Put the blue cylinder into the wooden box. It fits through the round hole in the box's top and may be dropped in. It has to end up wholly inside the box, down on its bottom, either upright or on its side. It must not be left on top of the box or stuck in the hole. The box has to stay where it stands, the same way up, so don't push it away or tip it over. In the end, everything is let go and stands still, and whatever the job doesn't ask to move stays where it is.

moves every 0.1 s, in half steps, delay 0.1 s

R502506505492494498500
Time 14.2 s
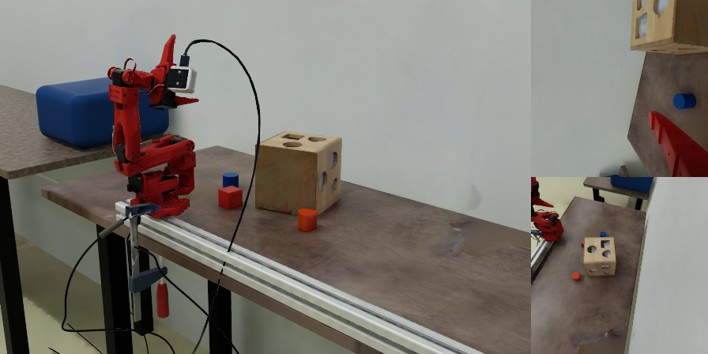C517 R469555561573532560492592461113

R505512512486488497500
R507518520478482495491
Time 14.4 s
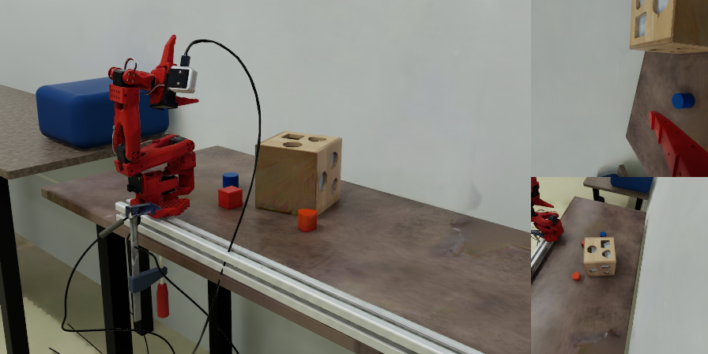C517 R469556561572534561492591459113

R507522524473476492491
R508524527472476489488
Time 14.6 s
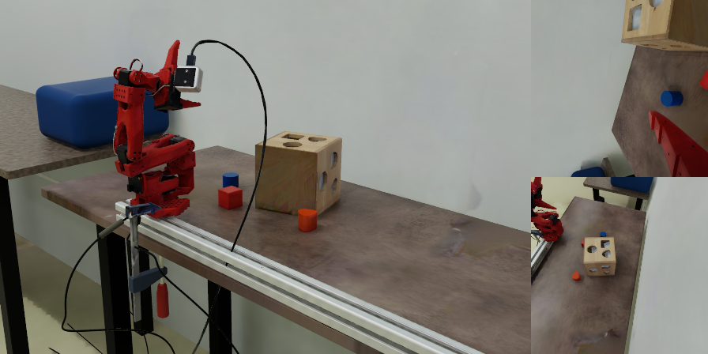C517 R469558564568539563497587450109

R510526528472476489492
R510528528473476490490
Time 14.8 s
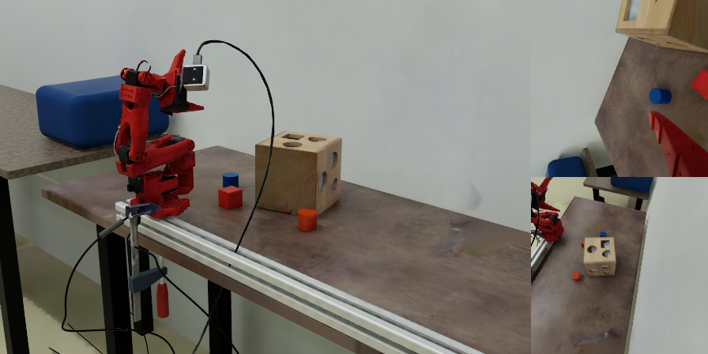C517 R470561566563543565505581441102

R507528529473476490493
R509528530474474488490
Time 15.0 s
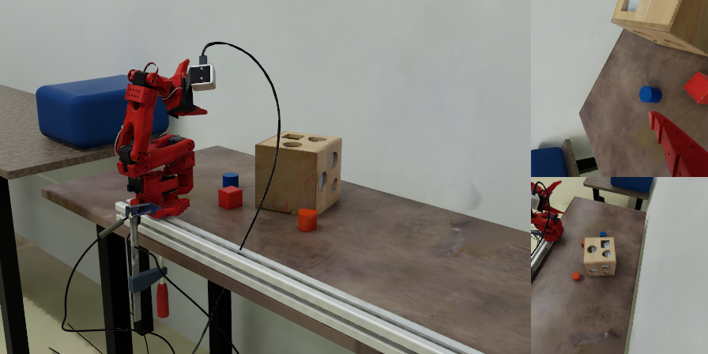C517 R471564569558547566513575435096

R508530532474474488493
R507534533473474490491
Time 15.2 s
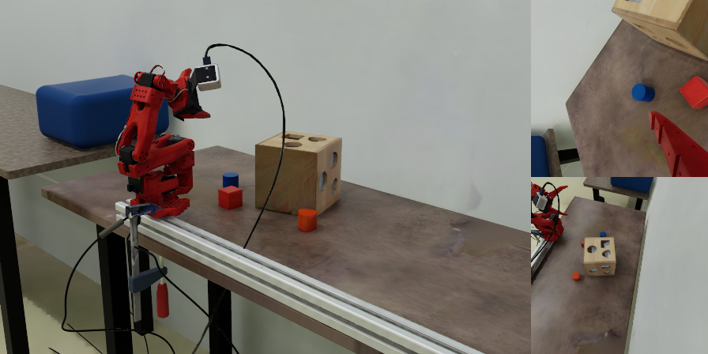C517 R472567572554551567522568430090

R508534532472474489494
R508538532472474489491
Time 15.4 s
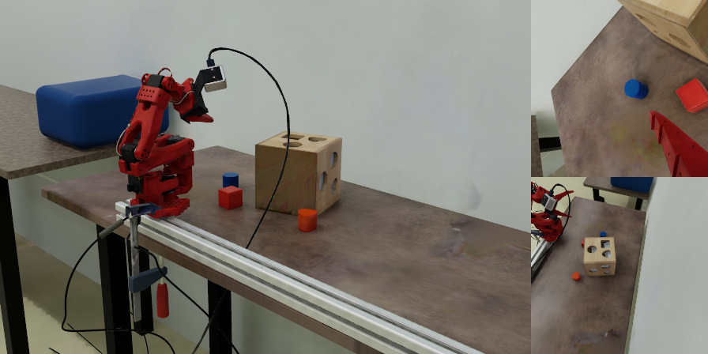C517 R473570576550556567531560426085

R509538534474474488494
R509540534474474488491
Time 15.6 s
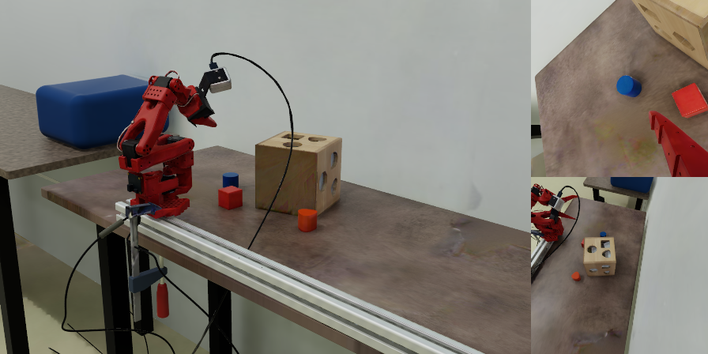C517 R474574579546560566541551425080

R507542533473472490494
R507544533473472490492
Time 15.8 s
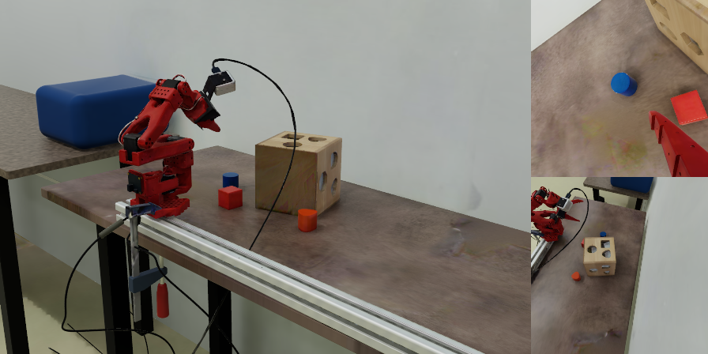C517 R474578583542564564550543425076

R507546533474472488494
R508548532474472488493
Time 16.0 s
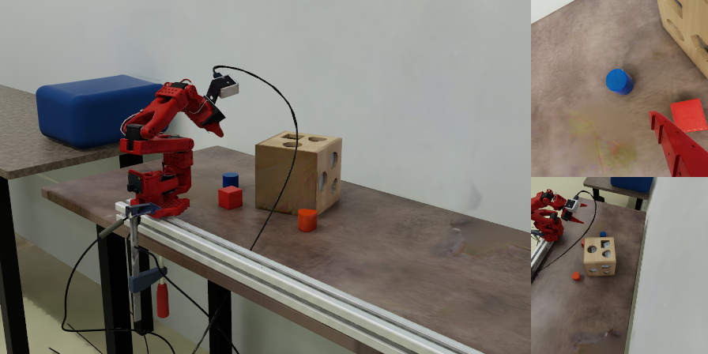C517 R475582587538568562559534427071

R508548532473472490495
R508550532473472490494
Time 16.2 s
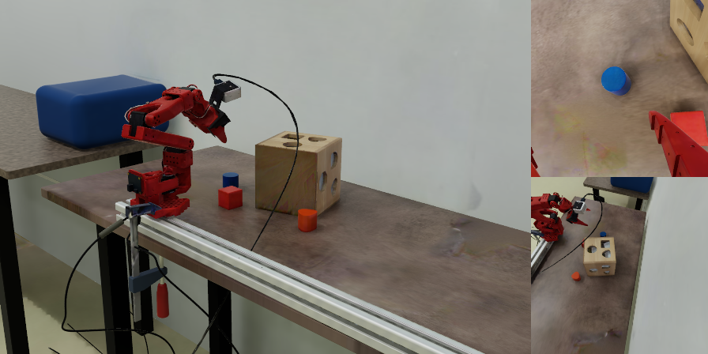C517 R476587590535572560567525430067

R507548529475474491495
R505532516484484496500
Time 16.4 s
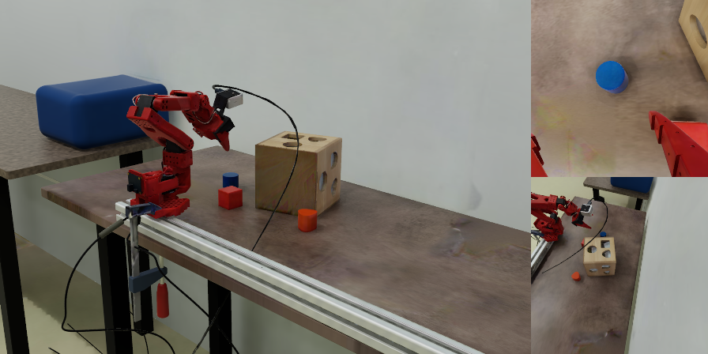C517 R477593593531577555574516435064

R506524515489486494500
R508524518490484493500
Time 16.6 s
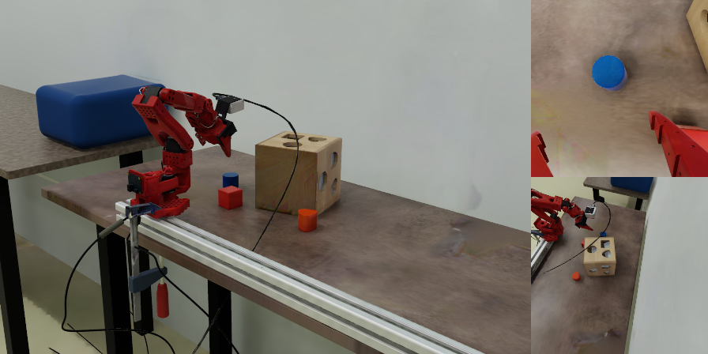C517 R477596594530580552578512438062

R505524516489484494500
R504518514491486495500
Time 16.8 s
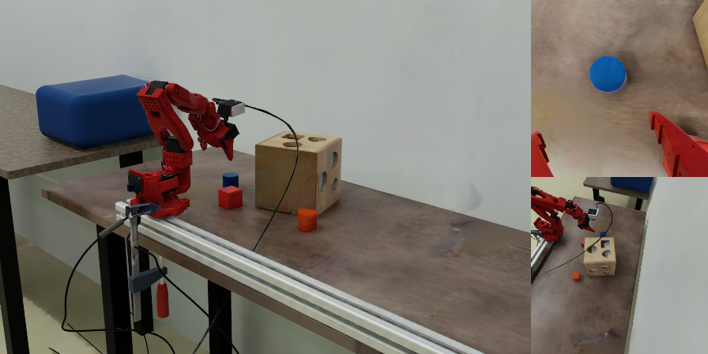C517 R478599596528582550581508442062

R503512511495490497500
R503510511497492496500
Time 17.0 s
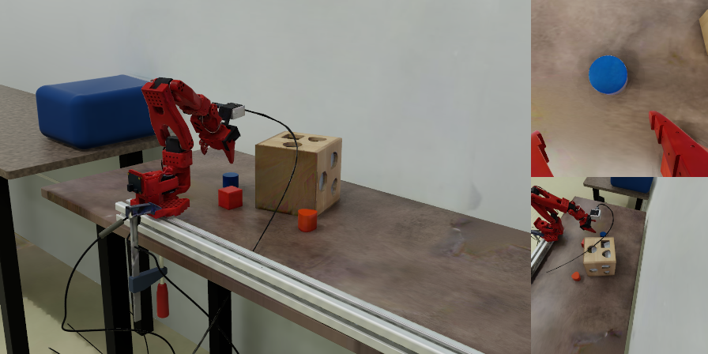C517 R478601597527583549583505444062

R504510509496492495500
R504512509496492495500
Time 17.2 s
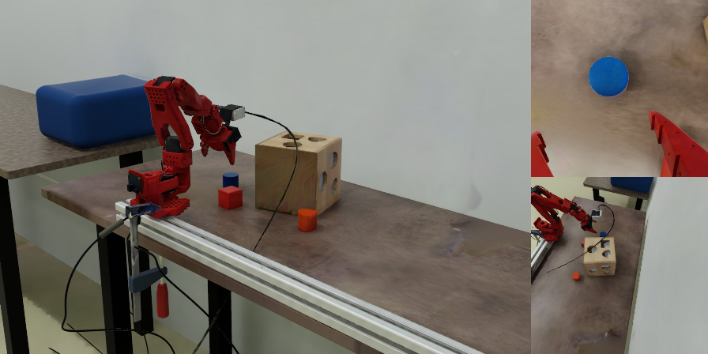C517 R479602598527584548584504446062

R504510509496492495500
R504510509496490495500
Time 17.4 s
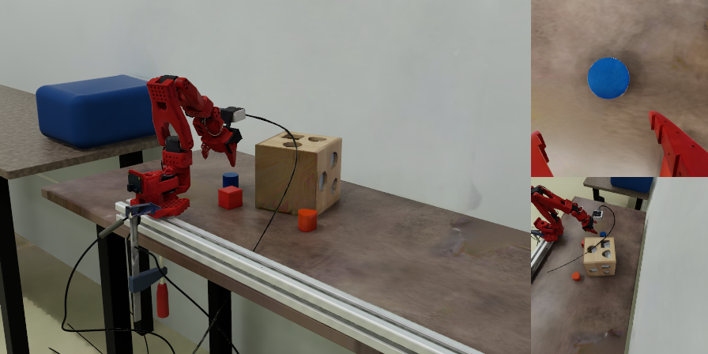C517 R479604598526584547585502448062

R502506508497494496500
hold
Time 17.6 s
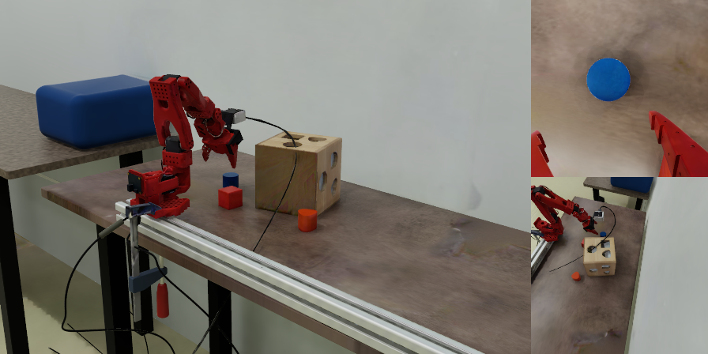C517 R479605599526585546587501450062

R501498503
R501498503
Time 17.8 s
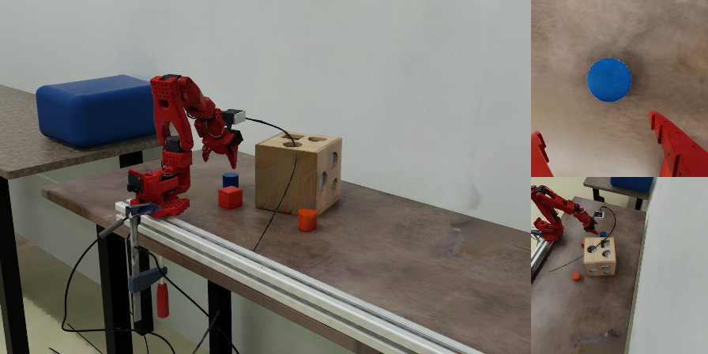C517 R479605599525585546587501450062

R501498503
R501498503
R501498503
R501498503
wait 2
R514512508501502498500
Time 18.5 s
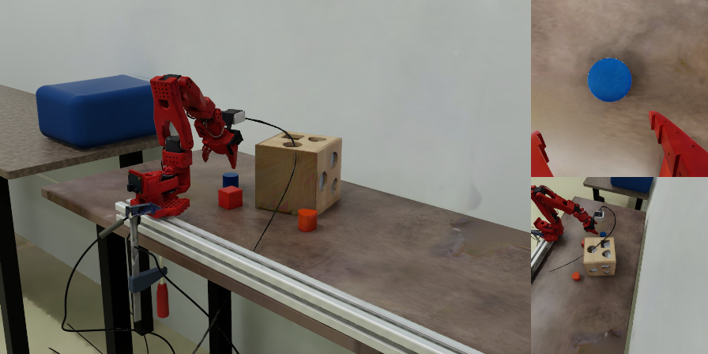C517 R479605599525585546587501451062

R526524514501506498500
R517520507500506500500
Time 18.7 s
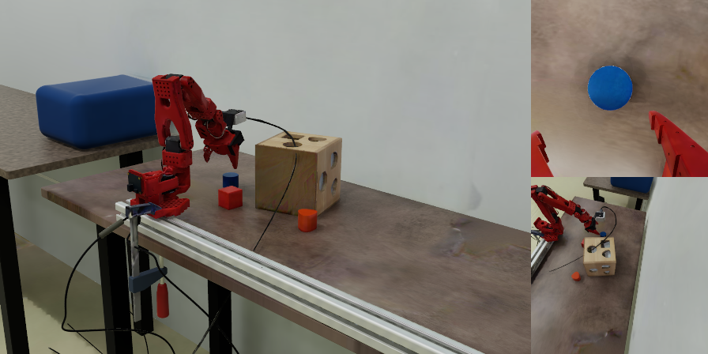C517 R480606601526584547587500451062

R505518507500502500493
R502522513500498500493
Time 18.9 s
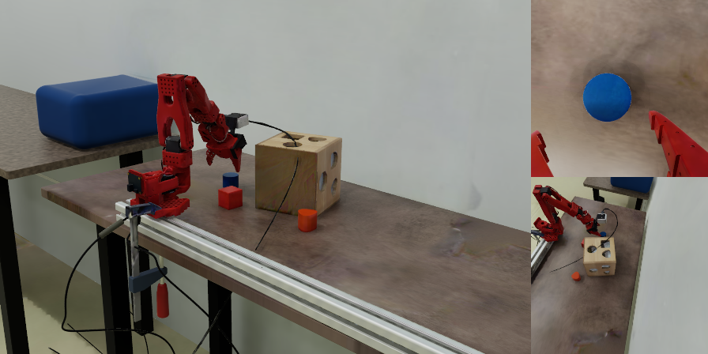C517 R481608602527584547587500451061

R500524513497498501495
R500518512
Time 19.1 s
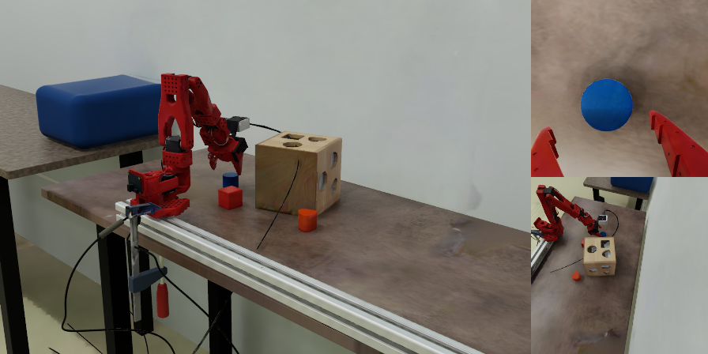C517 R482610603527584547587500451056

R498512508500498500500
R501510507
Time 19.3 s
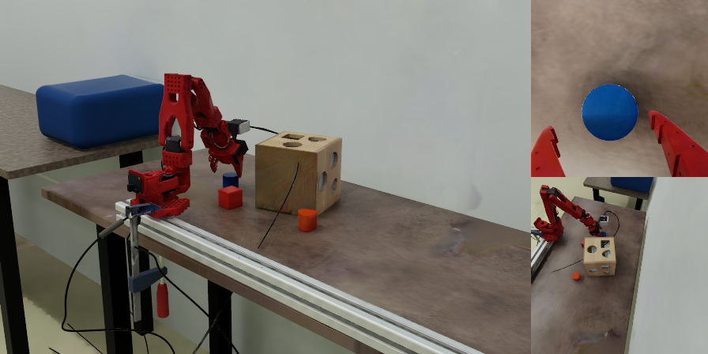C517 R482612604526584547587500451055

R502510508
R503512506
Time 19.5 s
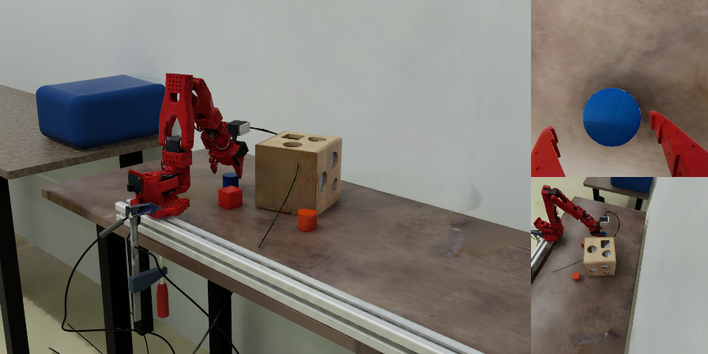C517 R482613605526584547588500452055

R500508504
R497506505499498502492
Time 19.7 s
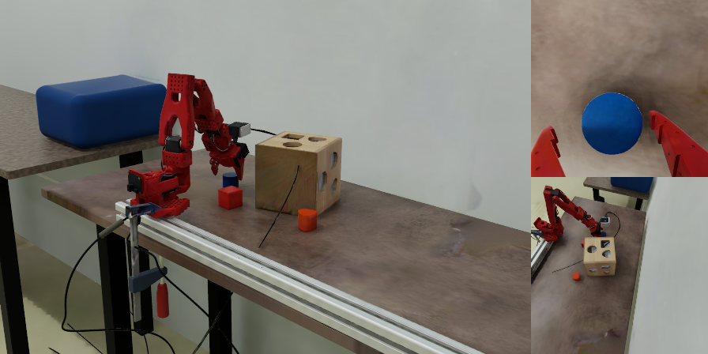C517 R482614606526584547588500452055

R496506507500498500492
R496506503499498502472
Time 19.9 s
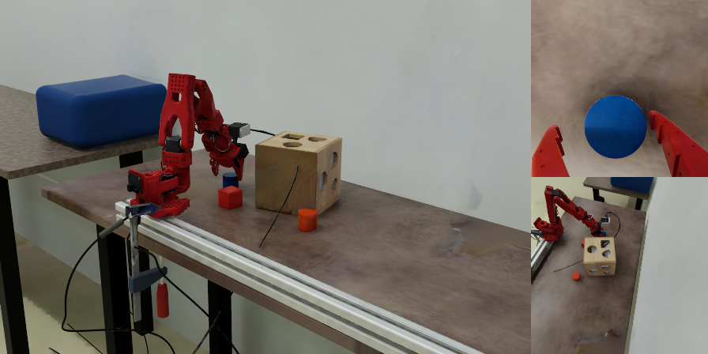C517 R482615607525584547588500453049

R500504500500500500475
R501502498500502500484
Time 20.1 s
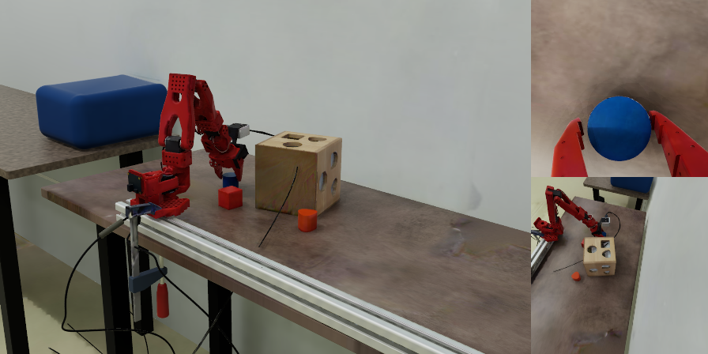C517 R482615607525584548588500453038

R499502497499500502489
R499502497499500502489
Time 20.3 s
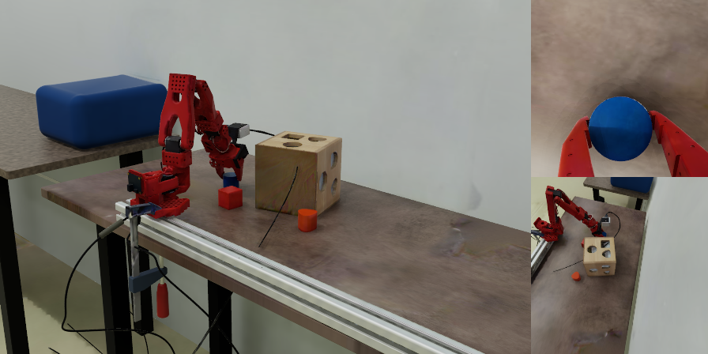C517 R482615607526584548588500453035

R501502498499502502489
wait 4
R499474497
R501448498
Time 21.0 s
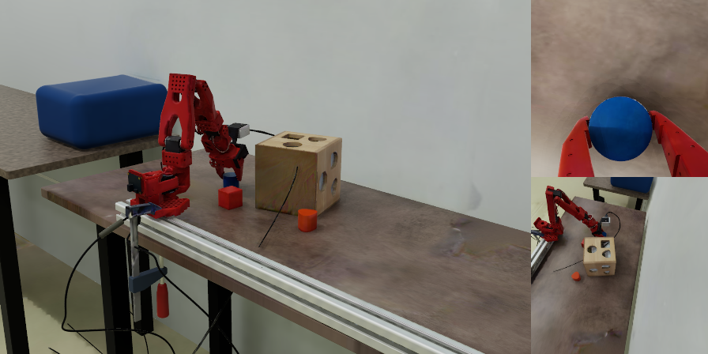C517 R482614607525585547588500453035

R509416500504502497490
R515396497504506497490
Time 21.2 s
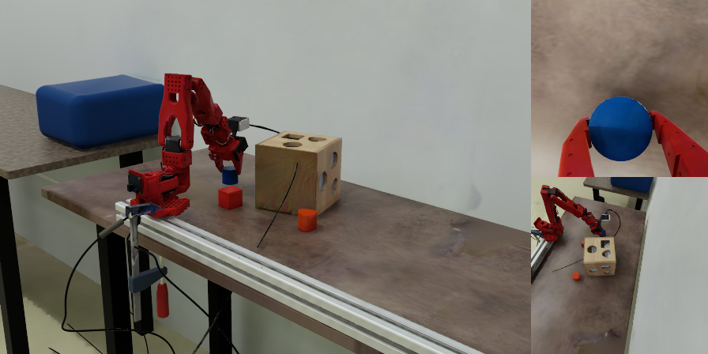C517 R481607606524586545588500453035

R523390495505510498490
R534394487505516498490
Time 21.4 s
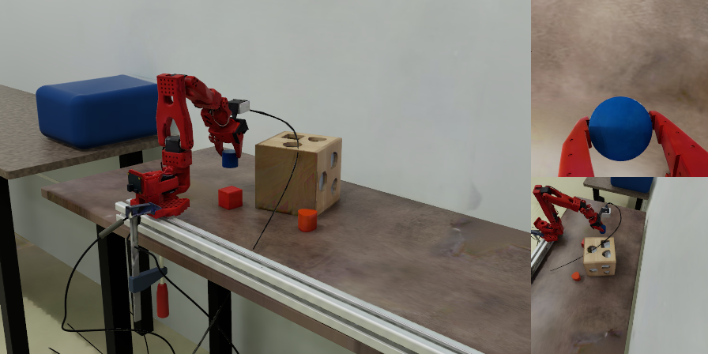C517 R483595606525585545587500451035

R545402476504522497490
R552408471504526497490
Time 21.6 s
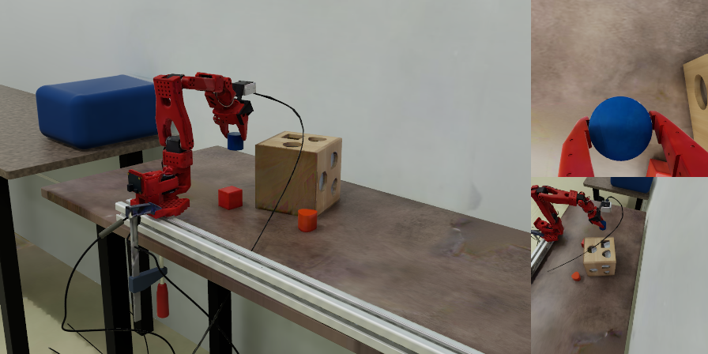C517 R486588604528585544585500447035

R560424460504532497490
R564438453503536499490
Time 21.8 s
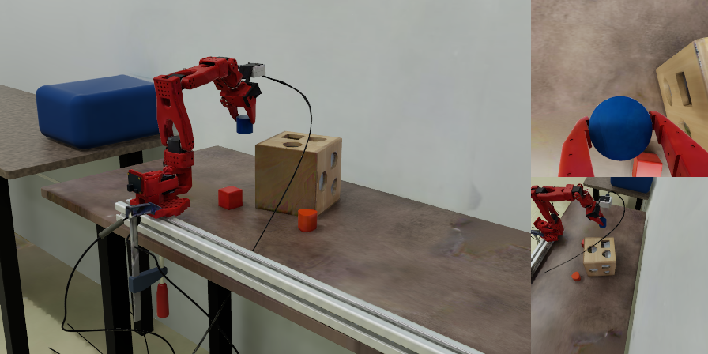C517 R492578601533584543579500438035

R558460447499534502490
R550472450501530498490
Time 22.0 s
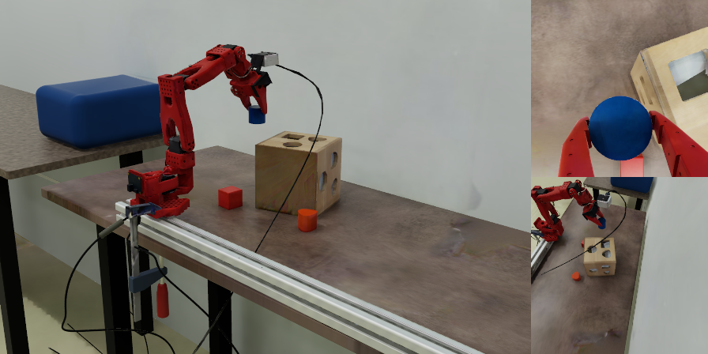C517 R499572596539584538570500429035

R535484460500524500490
R531494460500524500490
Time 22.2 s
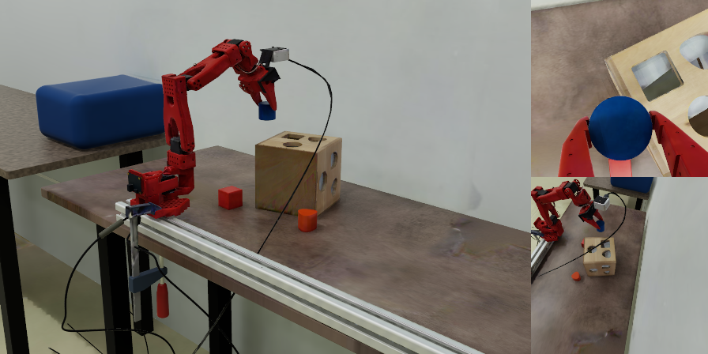C517 R503570592543584534563500422035

R532500454499524502490
R529500454499524502490
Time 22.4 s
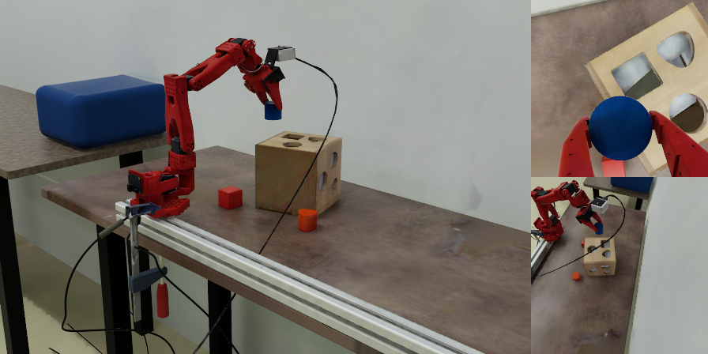C517 R507570587545584531557500418035

R516500475500514500490
R511504479500510500490
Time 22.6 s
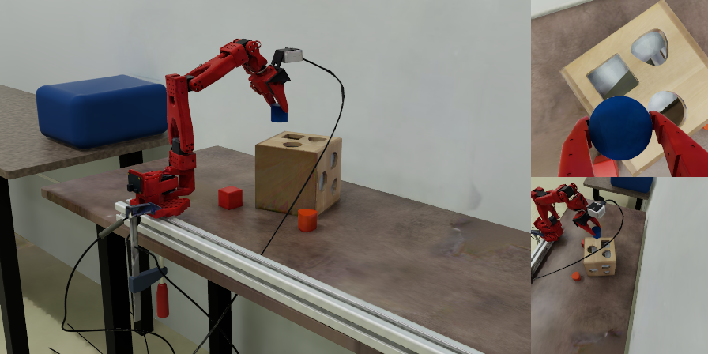C517 R509570584547584528551500414035

R512510477500512500490
R512512477500512500490
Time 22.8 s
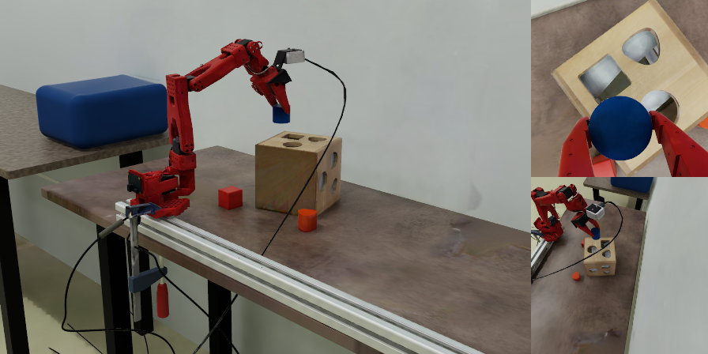C517 R511571582547584526548500412035

R510506482501508498490
R509502484501508498490
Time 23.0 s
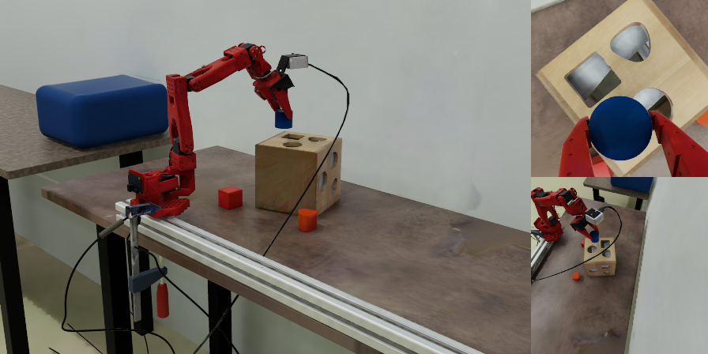C517 R512572580547585524545500411035

R506500489501506498490
R506500489501506498490
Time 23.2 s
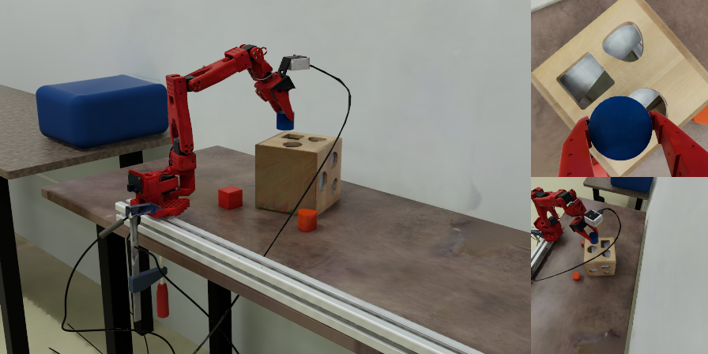C517 R512573579547585523544500410035

R505504487501506498490
R503502490
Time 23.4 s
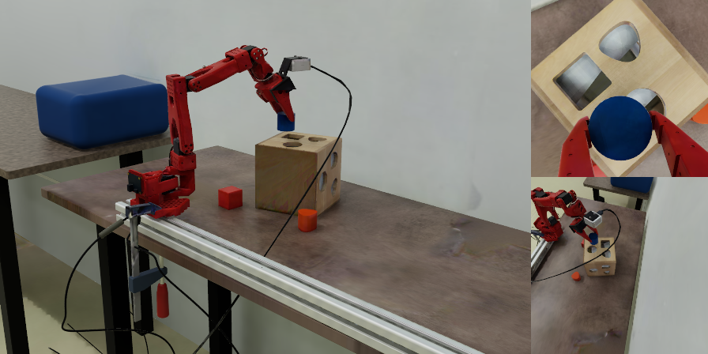C517 R513573578547585522542500409035

R503502495
R502502496
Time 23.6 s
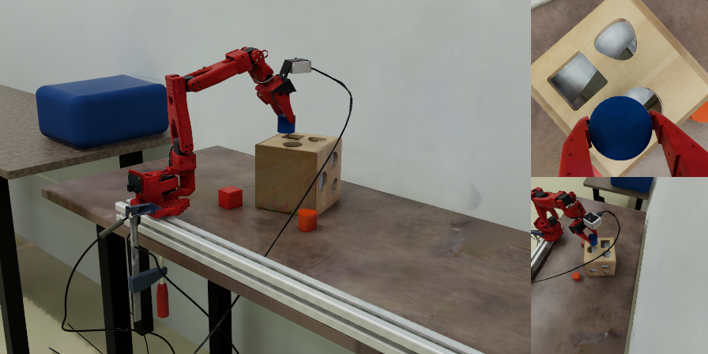C517 R513574578547585522542500409035

R502502496
R502496496
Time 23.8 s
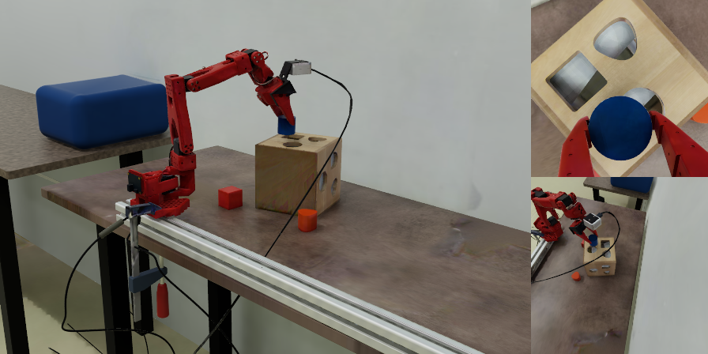C517 R513575578547585522542500409035

R502494496
R502496496
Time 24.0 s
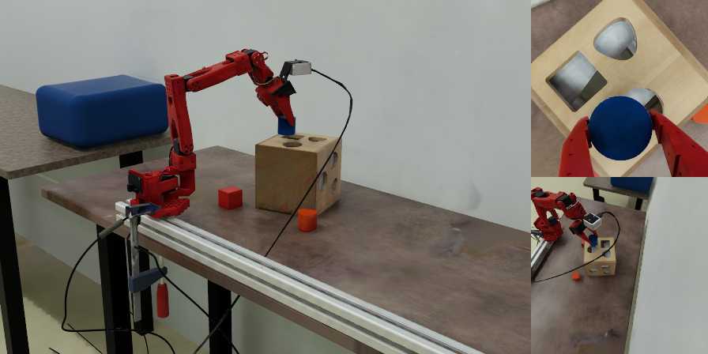C517 R513575578548585522542500409035

R502496496
R502496496
R502496496
R502496496
R502494496
R502494496
R502496496
R500496496
R502496496
R502496496
R502496496
R502494496
R502496496
R500498496
R502496496
R502496496
R502496496
R502496496
R502496496
R502496496
R502496496
R509498484502508496490
R517498473502514496490
R516502475502514496490
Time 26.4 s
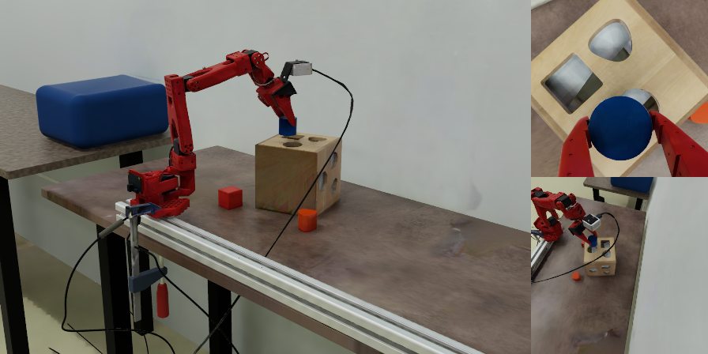C517 R514575576549585520539500408035

R511506481501510498490
R505514487
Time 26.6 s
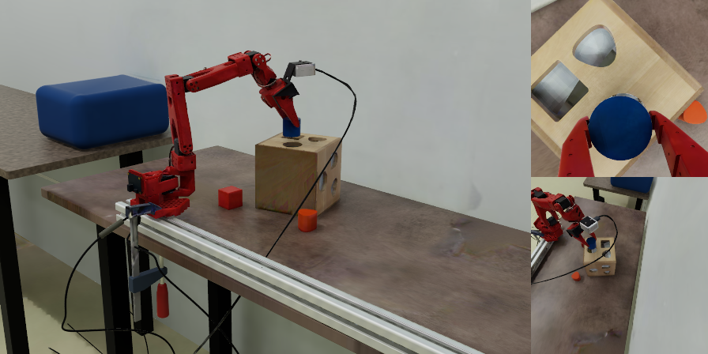C517 R515576574550584519536500407035

R503516495
R502514496
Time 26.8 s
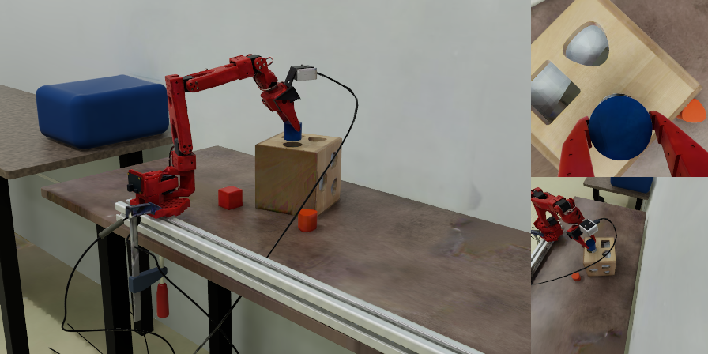C517 R516578573550585518534500406035

R502510496
R502504496
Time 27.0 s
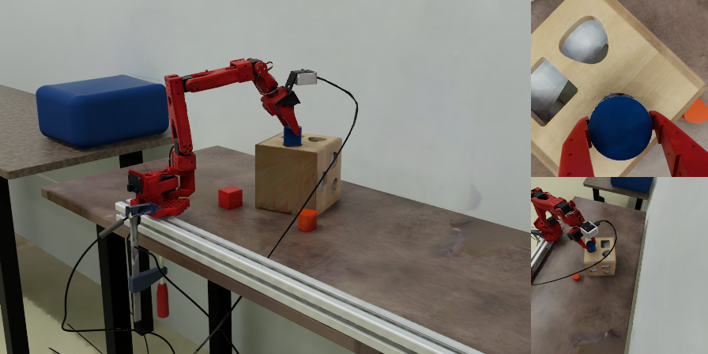C517 R516579573549585518534500406035

R502506496
R502508496
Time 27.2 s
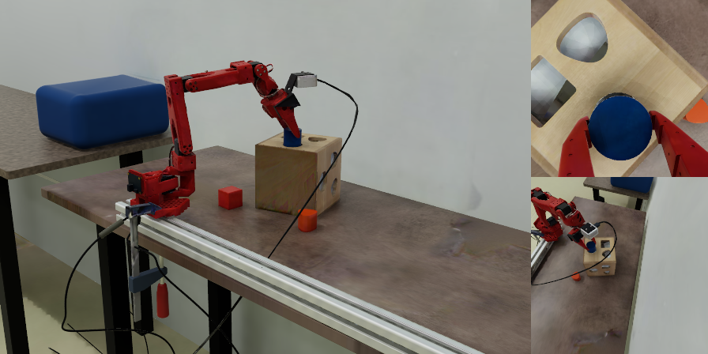C517 R516580573549585518534500406035

R500510496
R500506496
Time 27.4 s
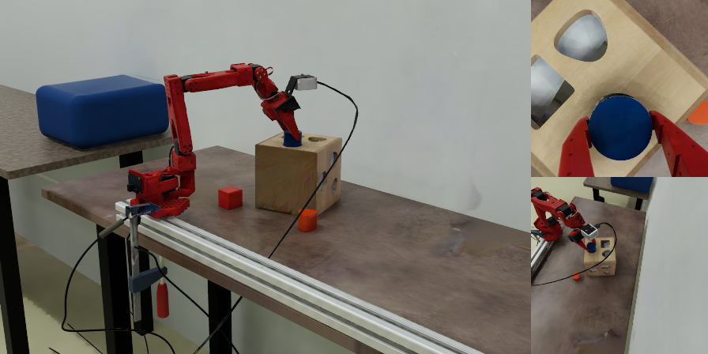C517 R516582573549585518534500406035

R502500496
R502496496
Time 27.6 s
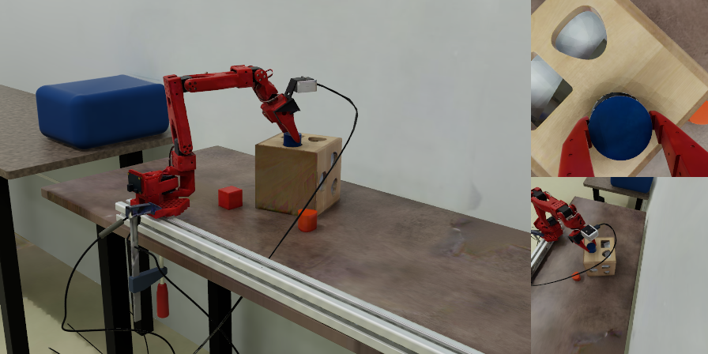C517 R516583573549585518534500406035

R502494496
R502494496
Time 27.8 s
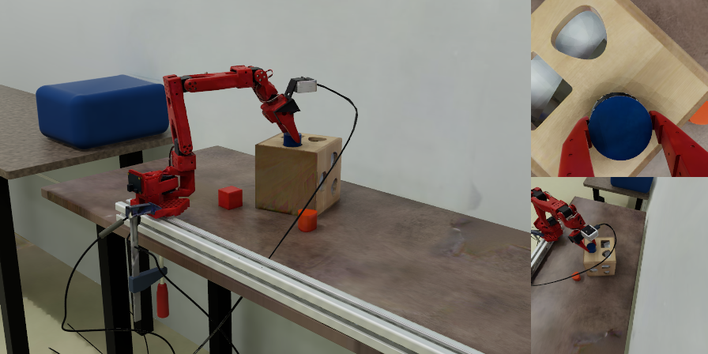C517 R516583573549585518534500406035

R502496496
R502496496
R502496496
R502496496
R502494496
R502494496
R502496496
R502496496
R502494496
R502494496
R502496496
R502496496
R502494496
R502496496
R502496496
R502496496
R502494496
R502494496
R502496496
R502496496
R502494496
R502496496502502496517
R502496496502502496517
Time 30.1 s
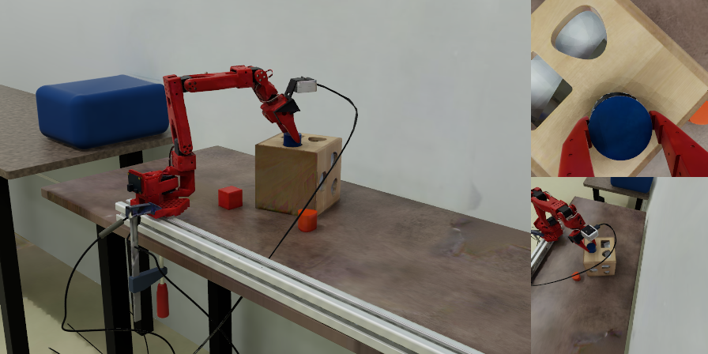C517 R516583573550585518534500406037

R502496496501502498513
R502498496
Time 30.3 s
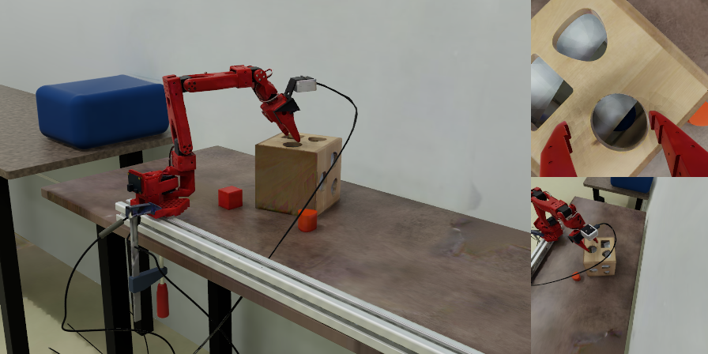C517 R516582573550584518534500406050

R502498496
R500498496
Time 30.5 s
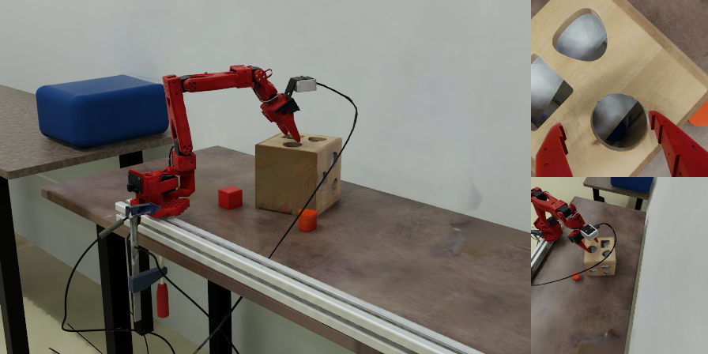C517 R516582573550584518534500406051

R500498496
R494488494501502498505
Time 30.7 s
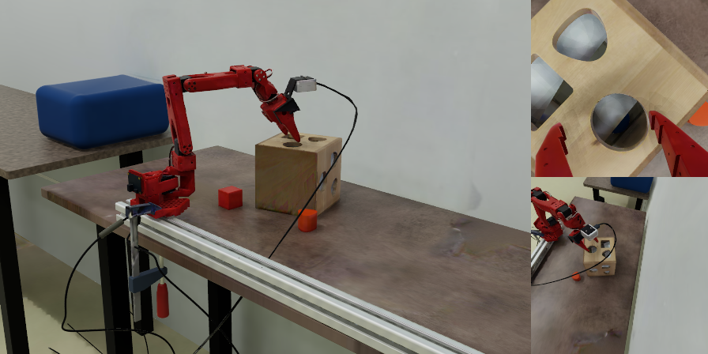C517 R516582573550584518534500406051

R489478492501502498505
R477462488
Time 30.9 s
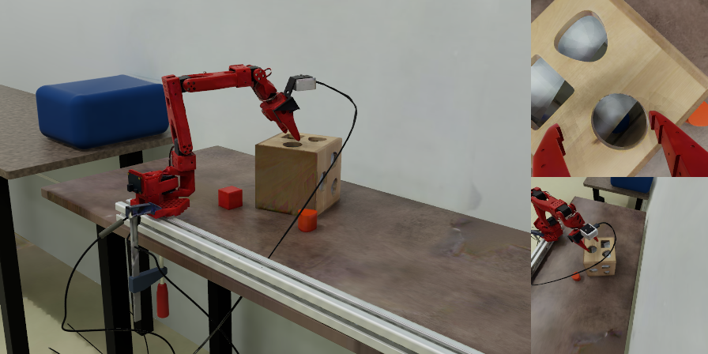C517 R515581573551584519534500406053

R471450486
R473448487
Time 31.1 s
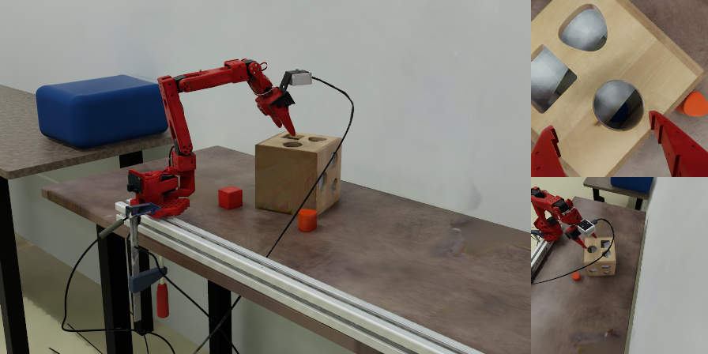C517 R512578572550585518534500406055

R474456488
R486474492
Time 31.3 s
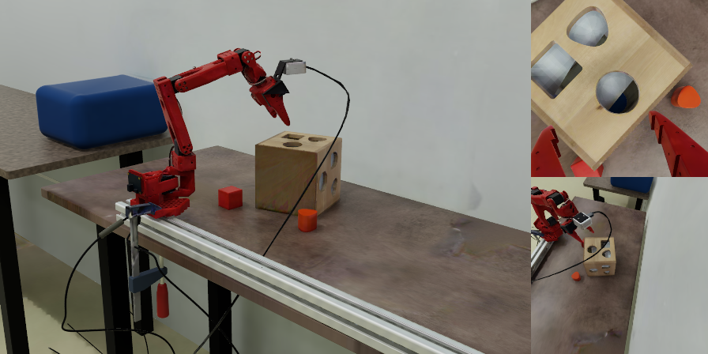C517 R510573571551584518534500406055

R497490496
R497498496
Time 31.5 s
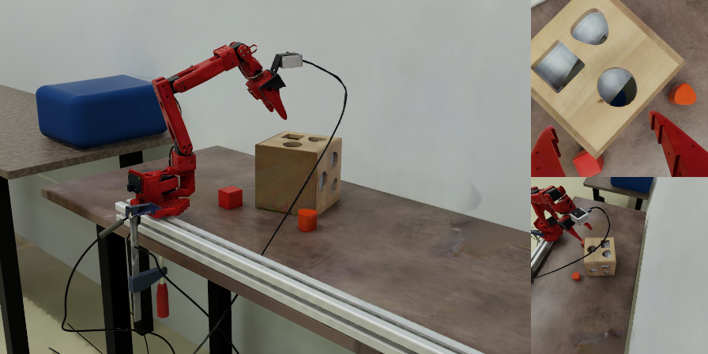C517 R509570571551584519534500406055

R497498496
R497498496
R497500496
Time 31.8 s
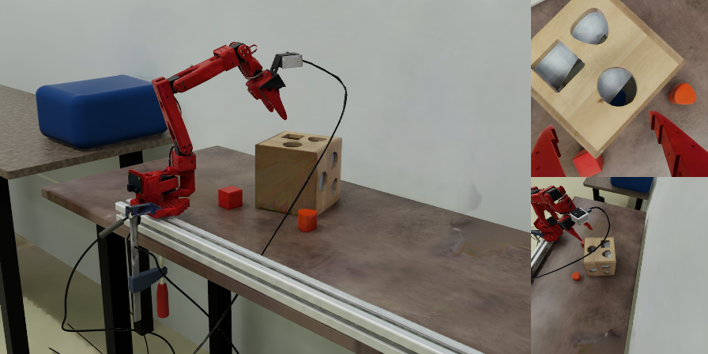C517 R509570571551584519534500406055

hold
R499498497
R499498497
R497498496
R497498496
R497498496
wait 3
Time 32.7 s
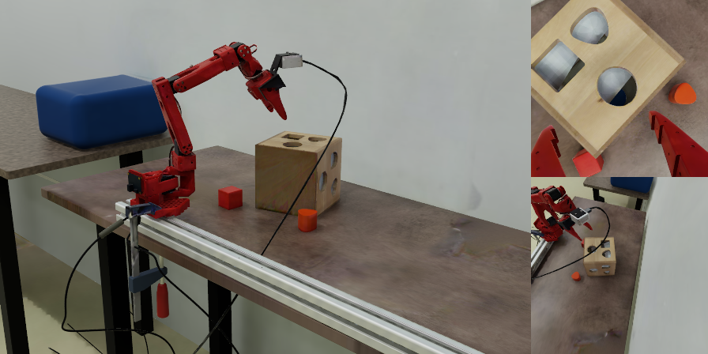C517 R509570571551584519534500406055

hold
hold
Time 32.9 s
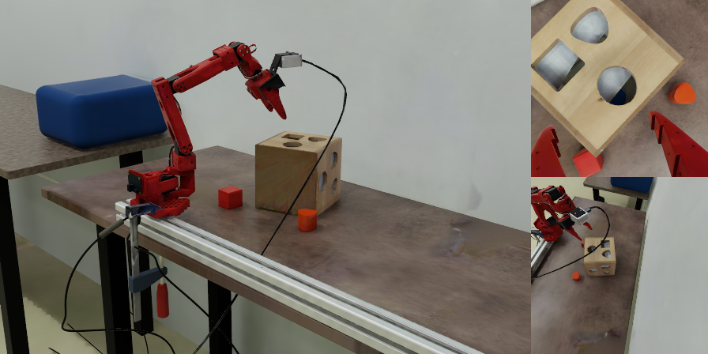C517 R509570571551584519534500406055

hold
hold
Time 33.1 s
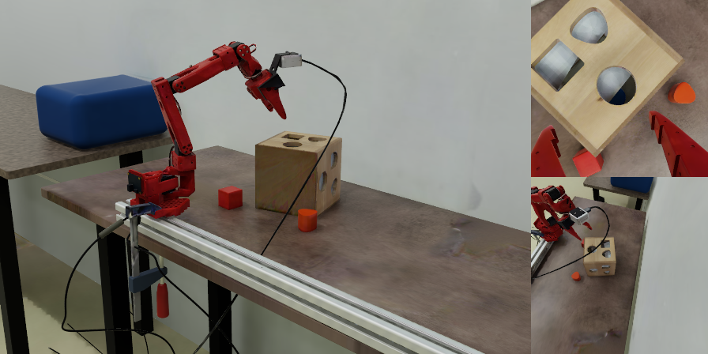C517 R509570570551584519534500406055

hold
hold
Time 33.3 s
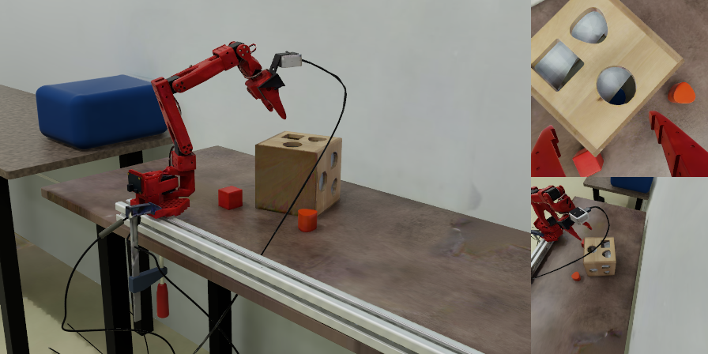C517 R509570570551584519534500406055

hold
hold
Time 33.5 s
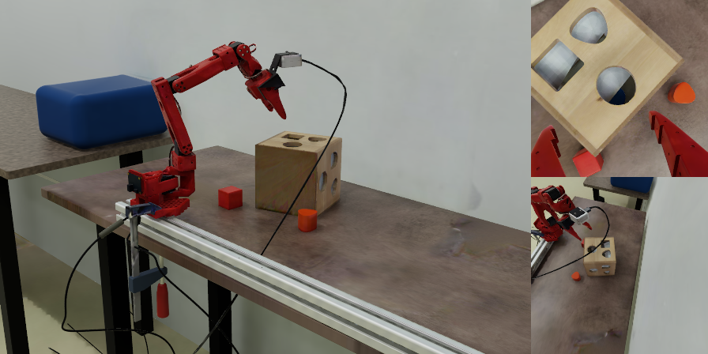C517 R509570570551584519534500406055

hold
hold
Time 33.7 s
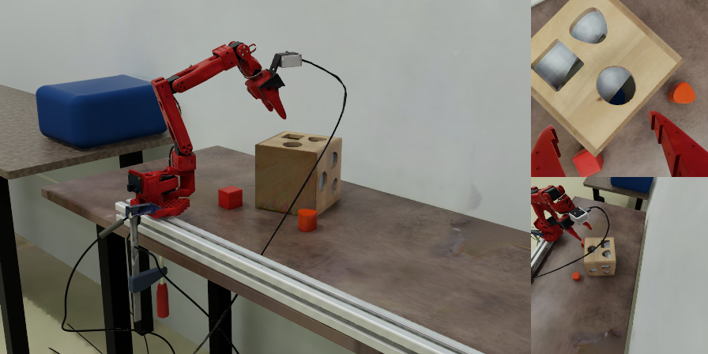C517 R509570570552584519534500406055

hold
hold
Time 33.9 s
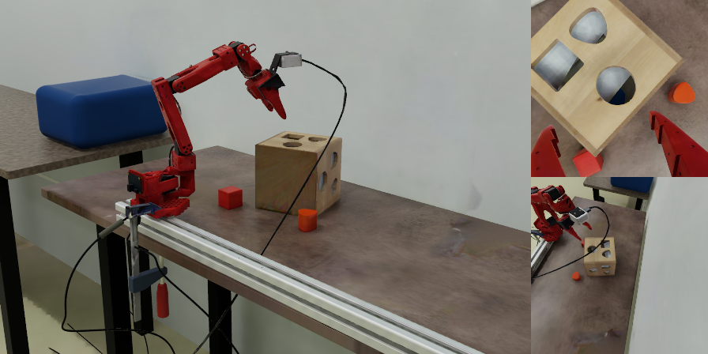C517 R509570570552584519534500406055

hold
hold
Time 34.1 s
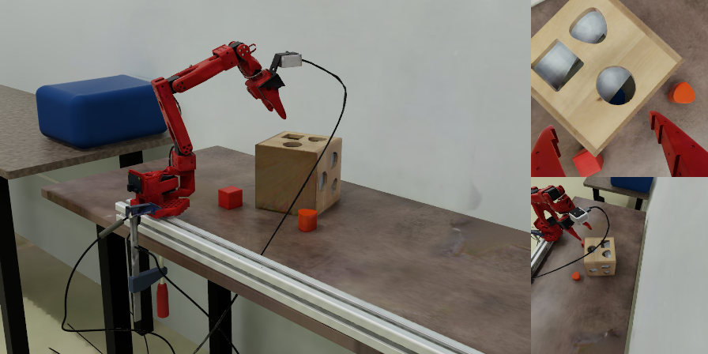C517 R509570570552584519534500406055

done
